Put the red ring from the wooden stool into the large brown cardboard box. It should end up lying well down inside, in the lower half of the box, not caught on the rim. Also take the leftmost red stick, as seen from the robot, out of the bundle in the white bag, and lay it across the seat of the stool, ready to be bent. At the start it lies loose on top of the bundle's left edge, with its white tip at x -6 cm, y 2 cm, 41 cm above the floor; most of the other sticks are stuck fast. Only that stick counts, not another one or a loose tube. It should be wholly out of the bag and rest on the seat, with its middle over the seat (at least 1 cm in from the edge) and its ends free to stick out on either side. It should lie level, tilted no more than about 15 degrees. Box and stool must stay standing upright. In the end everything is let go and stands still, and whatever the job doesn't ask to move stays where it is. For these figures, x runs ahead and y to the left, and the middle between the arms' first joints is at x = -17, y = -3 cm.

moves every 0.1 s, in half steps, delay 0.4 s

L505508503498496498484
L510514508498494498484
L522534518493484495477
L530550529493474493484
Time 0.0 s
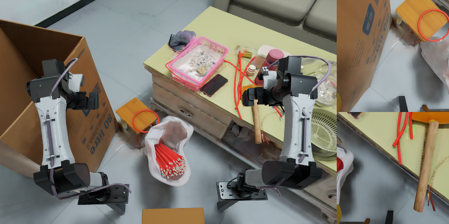C558 R589665369496589545600502504094 L417666365498590544600501504094

L540572539488462490477
L543586543484452489484
L546594546483444487483
L543598545484440489489
L545598544484438489495
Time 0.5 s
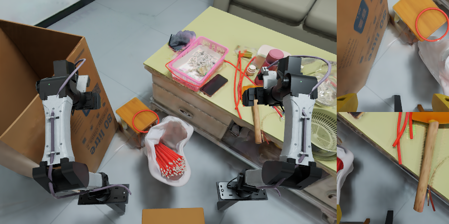C558 R589665369496589545600502504094 L422672369498591541600499509059

L545598542486438489500
L545600544486438489500
L547602542486438490500
L549606542486438490500
L548608540486440490500
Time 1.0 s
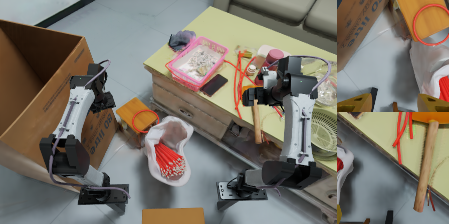C558 R589665369496589545600502504094 L433692378494596528593495537038

L548610538486440490500
L550610539488440490500
L555610542490442488500
L558608548491442487500
L558606550493446485500
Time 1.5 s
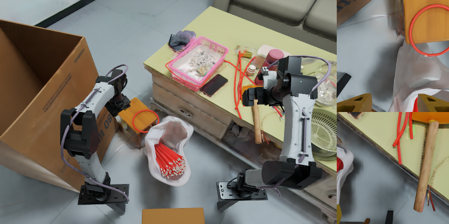C558 R589665369496589545600502504094 L443715387493599514574496567038

L558610548495448487500
L548600540496458489500
L541588531496466491500
L529558525500478492500
L523536522502484491500
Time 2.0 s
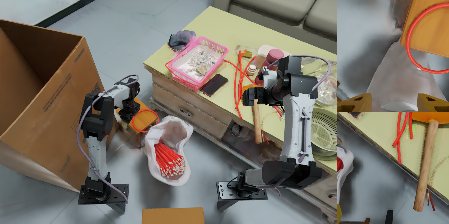C558 R589665369496589545600502504094 L452742394494600501548502588038

L518514519503492493500
L516504517503494495500
L516500517505496495500
L514500518505498495500
L513500516
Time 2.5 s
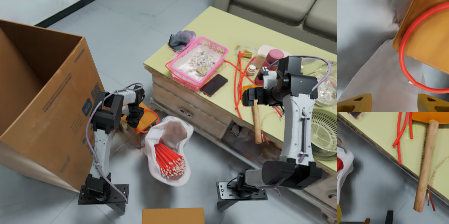C558 R589665369496589545600502504094 L456757396497600497533504594038

L513500514
L512500512
L510500508
L505500503
hold
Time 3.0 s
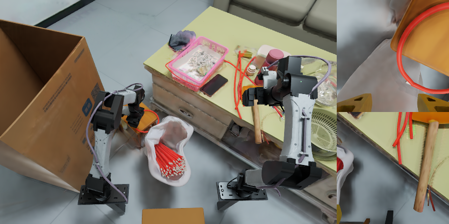C558 R589665369496589545600502504094 L456758397497600498532503595038

hold
hold
L502530500
L506560497
L506584487
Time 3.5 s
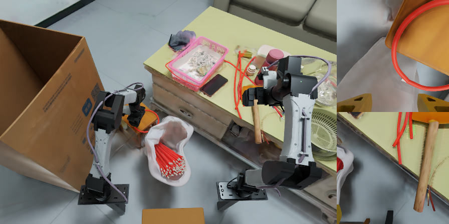C558 R589665369496589545600502504094 L458758398499600499532501595038

L501564475492500502500
L496560470491500504500
L495556476493500503500
L495562476493500503500
L493558475493500503500
L494544481
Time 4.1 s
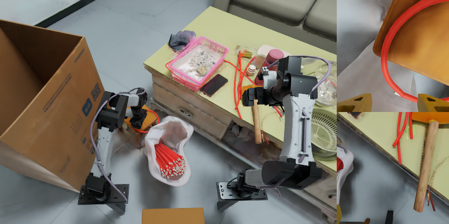C558 R589665369496589545600502504094 L460768400500600502532498595038

L495530483
L495526483
L495524483
L495526483
L495524485
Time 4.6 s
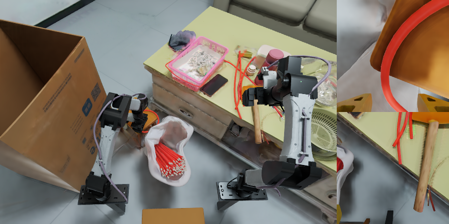C558 R589665369496589545600502504094 L460778399500600501532500595038

L495524485
L496520489
L496514489
L496508491
L497502493
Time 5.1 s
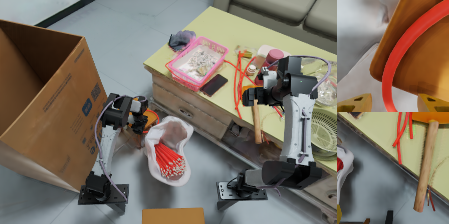C558 R589665369496589545600502504094 L460782399500600500531500595038

L497502493
L498502492
L497502493
L497502493
L497502493
L497502493
L497502493
L497502493
L497502494
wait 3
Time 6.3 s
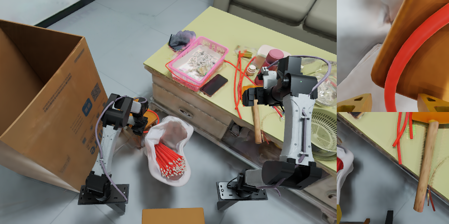C558 R589665369496589545600502504094 L459784398499600499532501595038

L498500498500500500462
L498500500500500500462
L498498500500500500487
L500498502500500500491
L498498502500500500491
L498498502500500500491
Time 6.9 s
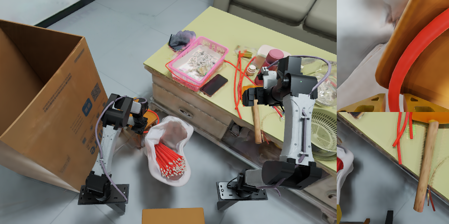C558 R589665369496589545600502504094 L459785397499600498532502595012

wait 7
L501498504
L501498504
hold
L503498504
hold
L501498504
L501488504
L501476504
L501444504
L501412504
L500370510510498500491
L499342518518498501491
L490330512521496502491
L484336503521494504491
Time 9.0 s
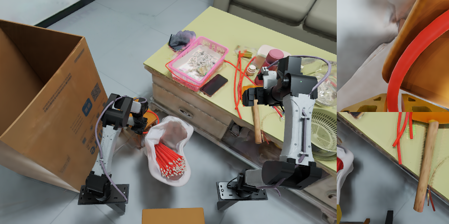C558 R589665369496589545600502504094 L459783395498600495531505595010

L478346494520492506491
L475350488520490508491
L471350487522490508491
L469350486524488510491
L466350484526488509491
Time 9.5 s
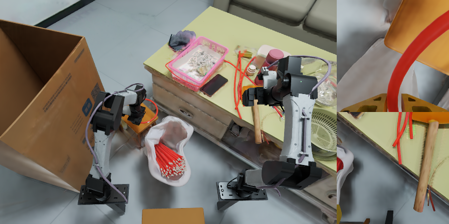C558 R589665369496589545600502504094 L458753397497600504531497595010

L464352482526488509491
L462350485528488509491
L460344491530488508491
L456336496534486510491
L452334495536486509491
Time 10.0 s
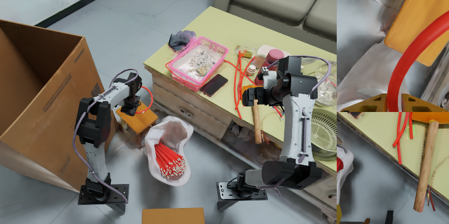C558 R589665369496589545600502504094 L453724395491598516526487596010

L449338491538486509491
L447340488536486509491
L440342485536486509491
L438344483536484509491
L429348479536484509491
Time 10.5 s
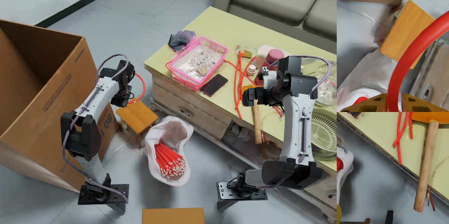C558 R589665369496589545600502504094 L446695391484594529522475594010

L424352478534486510491
L414358476534486510491
L408366477532486510491
L397378475530486508491
L389386474528486509491
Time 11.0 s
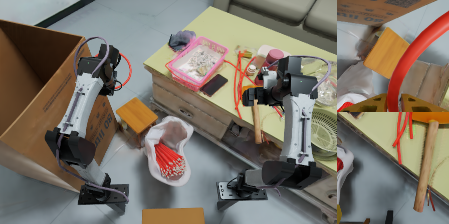C558 R589665369496589545600502504094 L435666388475586546515457589010

L383404476524488508491
L386420481519492504491
L386448487515494501491
L385466494512496498491
L383482494509496496491
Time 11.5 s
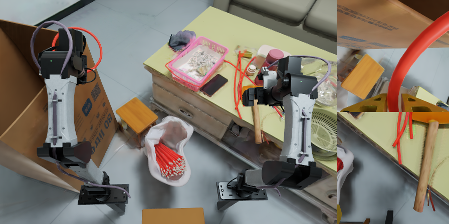C558 R589665369496589545600502504094 L413640384463572559505439579010

L383490496511496494491
L383508496508496490491
L383518496508496488491
L385536498508494486491
L390550499505492483491
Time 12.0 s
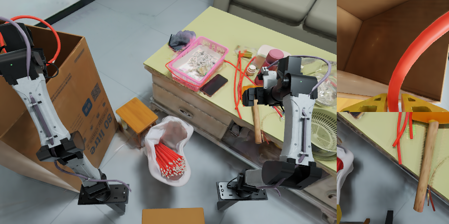C558 R589665369496589545600502504094 L383630378452565559493430572010

L407576495499488476491
L414600498494484469491
L440614495491478463491
L456624492489474461491
L474628491489470461491
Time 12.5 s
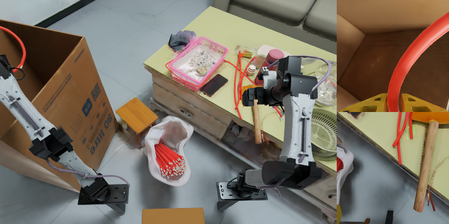C558 R589665369496589545600502504094 L355636374449567553478430568010

L483628487487466462491
L492614481487468466491
L494598481488468472491
L493574485492476479491
L493554487495480487491
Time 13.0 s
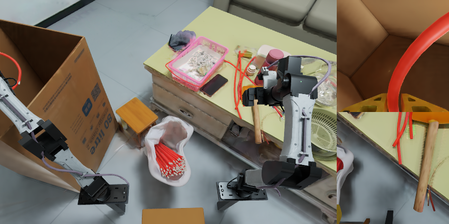C558 R589665369496589545600502504094 L345660372459583539453445569010

L492534491497488493491
L497524493497492494491
L497514494499494496491
L497514494499496496491
L497514494
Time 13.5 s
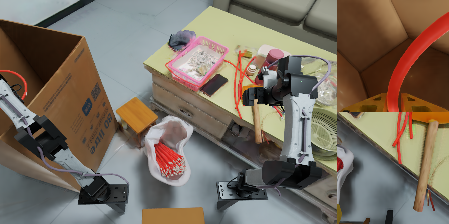C558 R589665369496589545600502504094 L344675370467590528436457564010

L497514494
L497512496
L498506498
L500502500
L500502502500500500531
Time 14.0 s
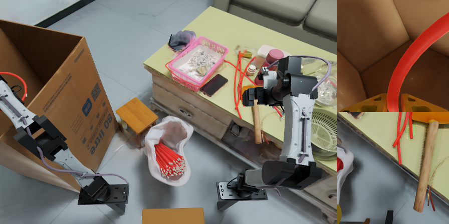C558 R589665369496589545600502504094 L344676369468591526434459563010

L500502502500500500531
L500500502500500500520
hold
hold
hold
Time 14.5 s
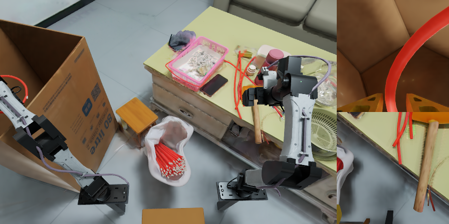C558 R589665369496589545600502504094 L344677368468591526433459562029

hold
hold
hold
hold
L501492504502502502500
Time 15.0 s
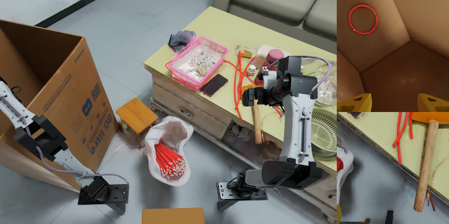C558 R589665369496589545600502504094 L344677369468591526433459562039

L501482504503506504500
L502458510508514509500
L503432516513522516500
L508404523521532523500
L515388526523540524500
L527376525526544528495
L532372527526546530495
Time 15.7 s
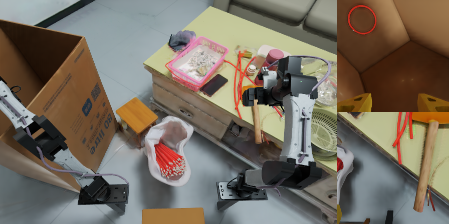C558 R589665369496589545600502504094 L343675369467590527435457563039

L545384522524548528495
L557380524526550530500
L582392523523552526495
L608388520523554526500
L638394516521556524495
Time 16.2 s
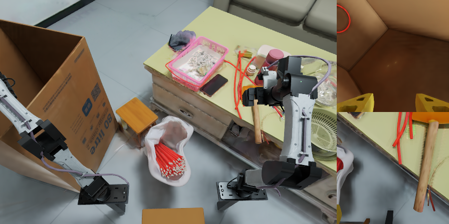C558 R589665369496589545600502504094 L346655373461580546457440567035

L659392512519556525500
L672412506514556520495
L669438502509552515500
L663472501502550508495
L662496495494548503500
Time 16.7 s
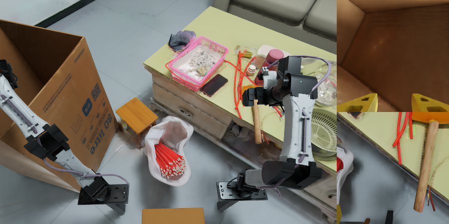C558 R589665369496589545600502504094 L359641379468570564484429569028

L653520491490548500495
L646536484485546499500
L636550476482546499495
L629556469482544499500
L618564459480542500500
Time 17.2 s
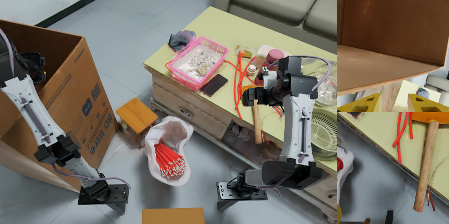C558 R589665369496589545600502504094 L392635382488569571510430570020

L611568454479540498500
L604570449479540498500
L600572448481538497500
L595574443481538497500
L592576440481538496500
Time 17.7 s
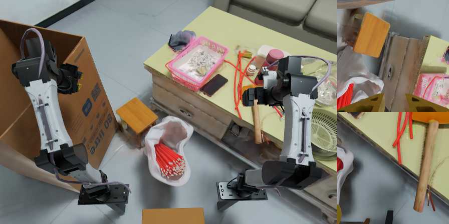C558 R589665369496589545600502504094 L420651378512582556529443577015

L590578436480536494500
L590580436480536492500
L589580434480536490500
L589580434479536488500
L589582432479534486500
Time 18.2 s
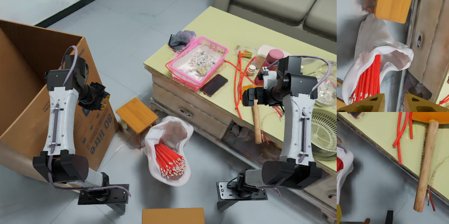C558 R589665369496589545600502504094 L440671368526591533547459578015

L588582428479532486500
L586582427477532484500
L585580425477530484500
L584584427475528484500
L583590425471526485500
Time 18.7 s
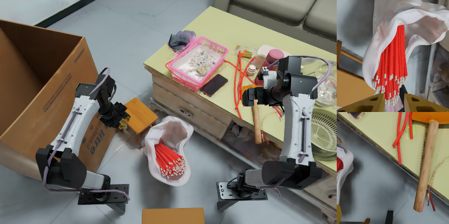C558 R589665369496589545600502504094 L457693356534594507565472571015

L579594424469524488500
L576592420469524488500
L566580428473518489500
L555570437476514490500
L538546454482508491500
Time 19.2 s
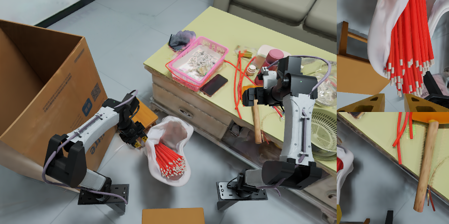C558 R589665369496589545600502504094 L474713343537591485578478559015

L528528464484504493500
L516508477491500494500
L513500483493500493500
L508496486493500493500
L508494488495500493500
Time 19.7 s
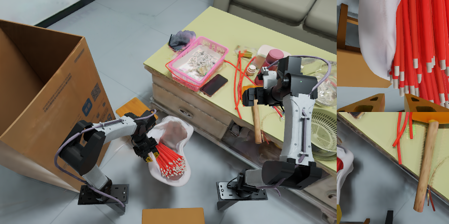C558 R589665369496589545600502504094 L484730333537588469584483551015

L508496488495500495500
L508496488495500495500
L506496491497500494500
L505496493
L503496495
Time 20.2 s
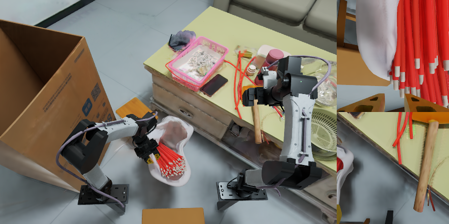C558 R589665369496589545600502504094 L485732332537587467584483551015

L502496500
L500496502
L500496502
hold
L500496502
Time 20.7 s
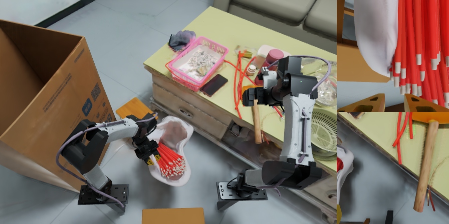C558 R589665369496589545600502504094 L486732330539585465584483552015

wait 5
L511518492
L519534484
L520542476
L512540477493498507500
L508540480491496508500
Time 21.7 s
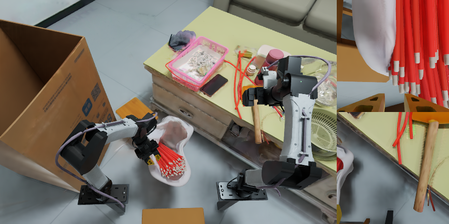C558 R589665369496589545600502504094 L487731330540585466584481552015

L505538483491496508500
L501534484491498508500
L499530486491498508500
L502528487493498507500
L502528487493498507500
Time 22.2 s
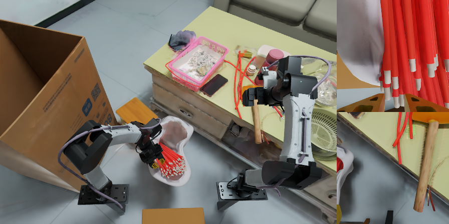C558 R589665369496589545600502504094 L492736328542585468584477550015

L499530486493498507500
L498528488493498507500
L494522489493500507500
L495518493495500507500
L495516495495500505500
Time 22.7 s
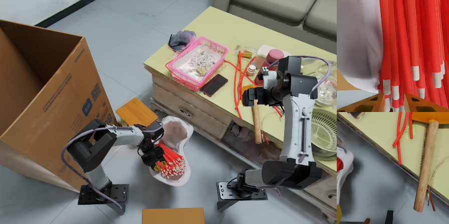C558 R589665369496589545600502504094 L493740326542585467583478551015

L495516493495500505500
L495516495495500505500
L495512495
L498506498
hold
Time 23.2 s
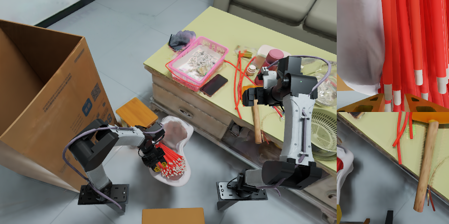C558 R589665369496589545600502504094 L494741326541585467584480551015

hold
hold
hold
hold
L500500500500500500485
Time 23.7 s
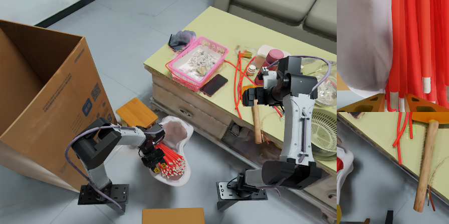C558 R589665369496589545600502504094 L493743325539585465584482551015

L500500500500500500485
L502500502502500500495
L502500502502500500495
L500500502500500500495
L500500502
L502500502
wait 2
L502498502
L503498504
L503494507500498500495
L504488511
L507476505
L512464498502496498495
L519446482506496499495
L522430467508494500495
L528416456511494502495
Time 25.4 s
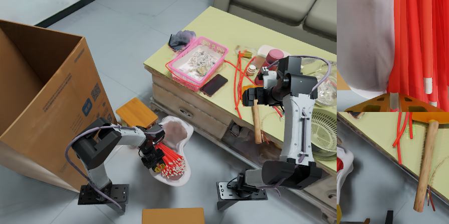C558 R589665369496589545600502504094 L493743325539585465584483551005

L529414452509494502495
L535410449507496505495
L537408446507498505495
L538408442507500505495
L538408442507498503495
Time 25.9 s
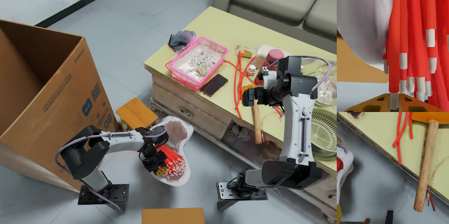C558 R589665369496589545600502504094 L495733318537587467585483551005

L536406442507498503495
L536406442507498503495
L532404443506500501495
L530404443506500499495
L522406447508502498495
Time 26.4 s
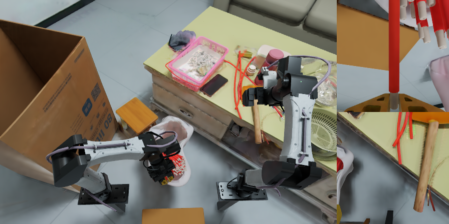C558 R589665369496589545600502504094 L501718303529590467588489545005

L518408446507504497495
L506416448509510494495
L498422449509514492495
L490432457510516490495
L489438465513516485495
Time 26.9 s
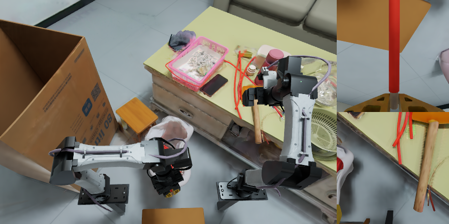C558 R589665369496589545600502504094 L505701288522591466592492539005

L485446474515516481495
L484446483516516479495
L481440487518514478495
L484438491520514478495
L484438493522512477495
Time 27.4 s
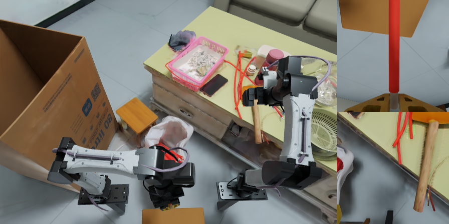C558 R589665369496589545600502504094 L503690276519592465596490526005

L483440497524510479495
L482446514529506480495
L483452528532502484495
L488476565532498488495
L494498595533496492495
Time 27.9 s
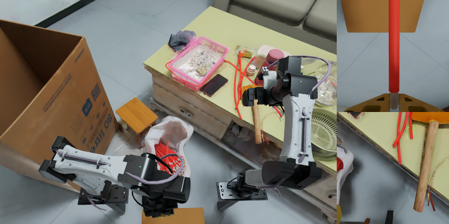C558 R589665369496589545600502504094 L498683270520594472598483512005

L495524623530496496495
L488548637529500503495
L481560636525504503495
L478560630523508504495
L469560626523510504495
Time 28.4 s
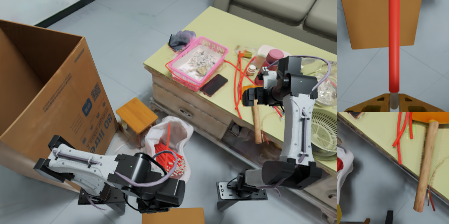C558 R589665369496589545600502504094 L496681277522597486597479509005

L464562623523510502495
L455564618521510502495
L449564616521512504495
L442564611521512504495
L437566608521514504495
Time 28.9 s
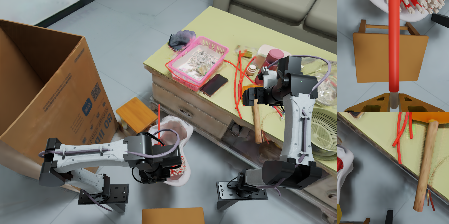C558 R589665369496589545600502504094 L492696303516599497598484513005

L430568603521514504495
L425568598521514504495
L420570591522516506495
L417572587522516506495
L413576580522516506495
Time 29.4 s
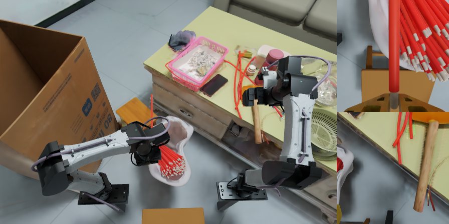C558 R589665369496589545600502504094 L483713326515599504598485514005

L410582574520516508495
L410590562516518509495
L413592557516518507495
L417596546515520505495
L422600539515522503495
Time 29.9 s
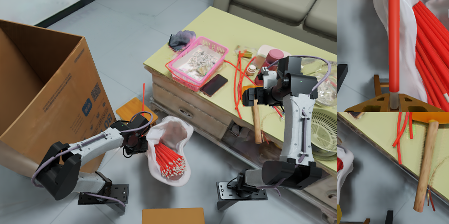C558 R589665369496589545600502504094 L468730345517597516597481512005

L428606528513524502495
L433610521512524500495
L448600506508522500495
L463590497506520501495
L480560494504518499495
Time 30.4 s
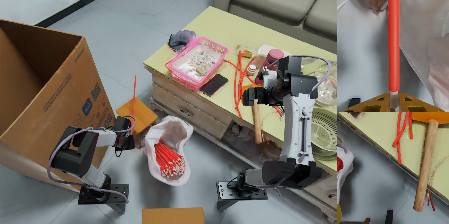C558 R589665369496589545600502504094 L451751359517594530598481507005

L487540494502514500495
L494516499504510499495
L496504503504508499495
L499498504504506499495
L499498504
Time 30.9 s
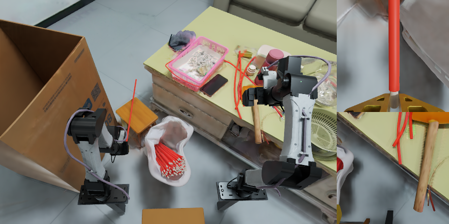C558 R589665369496589545600502504094 L442770361519592533598480499005

L497498505
L496498503
hold
hold
hold
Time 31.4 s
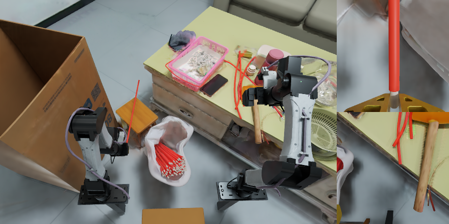C558 R589665369496589545600502504094 L442772361521592533598479495005

hold
hold
hold
L500518500
L500534500
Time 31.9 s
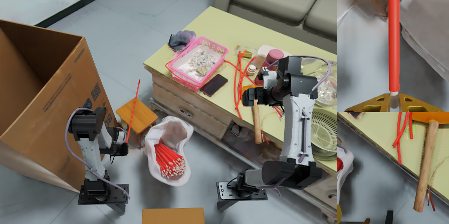C558 R589665369496589545600502504094 L441772361521592534598479494005

L499544494
L499538496
L499528506
L501522514
L501518514
L501512514
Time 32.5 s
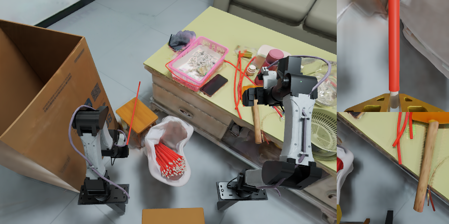C558 R589665369496589545600502504094 L441777360522592534598479494005

L501512514
L501514514
L501518514
L500514510
L500508512
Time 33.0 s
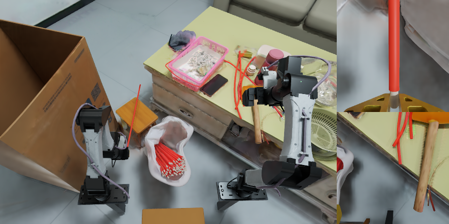C558 R589665369496589545600502504094 L441781360522592533598479494005

L500504510
L500504508
L500504508
L500504508
L499502506
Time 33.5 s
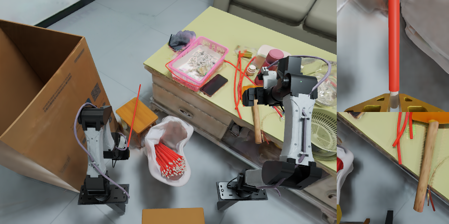C558 R589665369496589545600502504094 L441783360522592534598479494005

hold
hold
L500500500498498500523
L500500500498498500523
L500500500500498500516
hold
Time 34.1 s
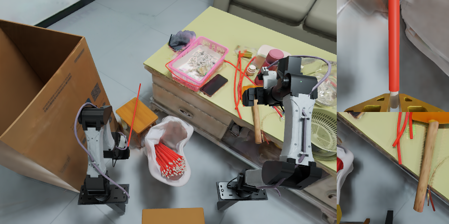C558 R589665369496589545600502504094 L441783361522591534598479494005

hold
hold
L494470491
L488440480
L491406483
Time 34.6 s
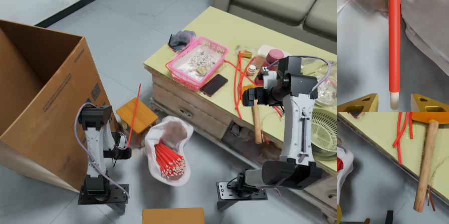C558 R589665369496589545600502504094 L441783361522592534598479494027

L495390493506502501500
L505384505511504502500
L509382506511504502500
L513384506510502500500
L516384507510502500500
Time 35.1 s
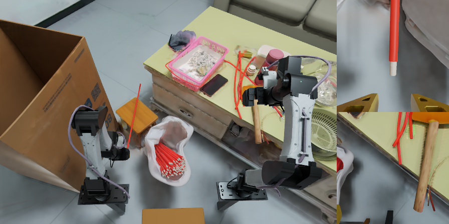C558 R589665369496589545600502504094 L440775356521593530598479497027

L509420517513500502500
L506452529515500501500
L500480520507500503500
L500490510
L500488512
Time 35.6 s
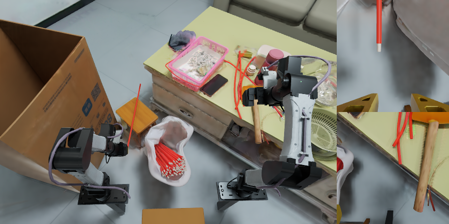C558 R589665369496589545600502504094 L442753354522593530598478496027

L501488514507500503500
L498490513
L500492508
L499494506
L499496504
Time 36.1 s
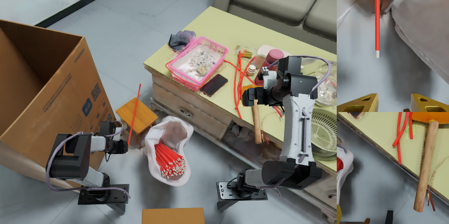C558 R589665369496589545600502504094 L442750355522592532598479495027

L501498504
hold
hold
hold
hold
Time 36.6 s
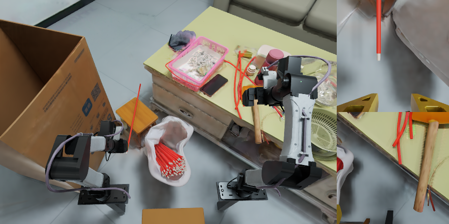C558 R589665369496589545600502504094 L442749356521592534598480495027

hold
hold
hold
hold
hold
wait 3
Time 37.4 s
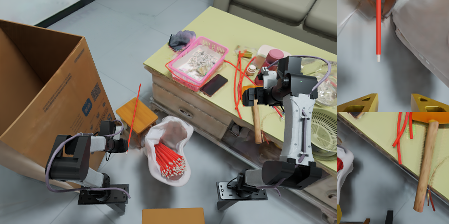C558 R589665369496589545600502504094 L442749357521592534598480495027

done
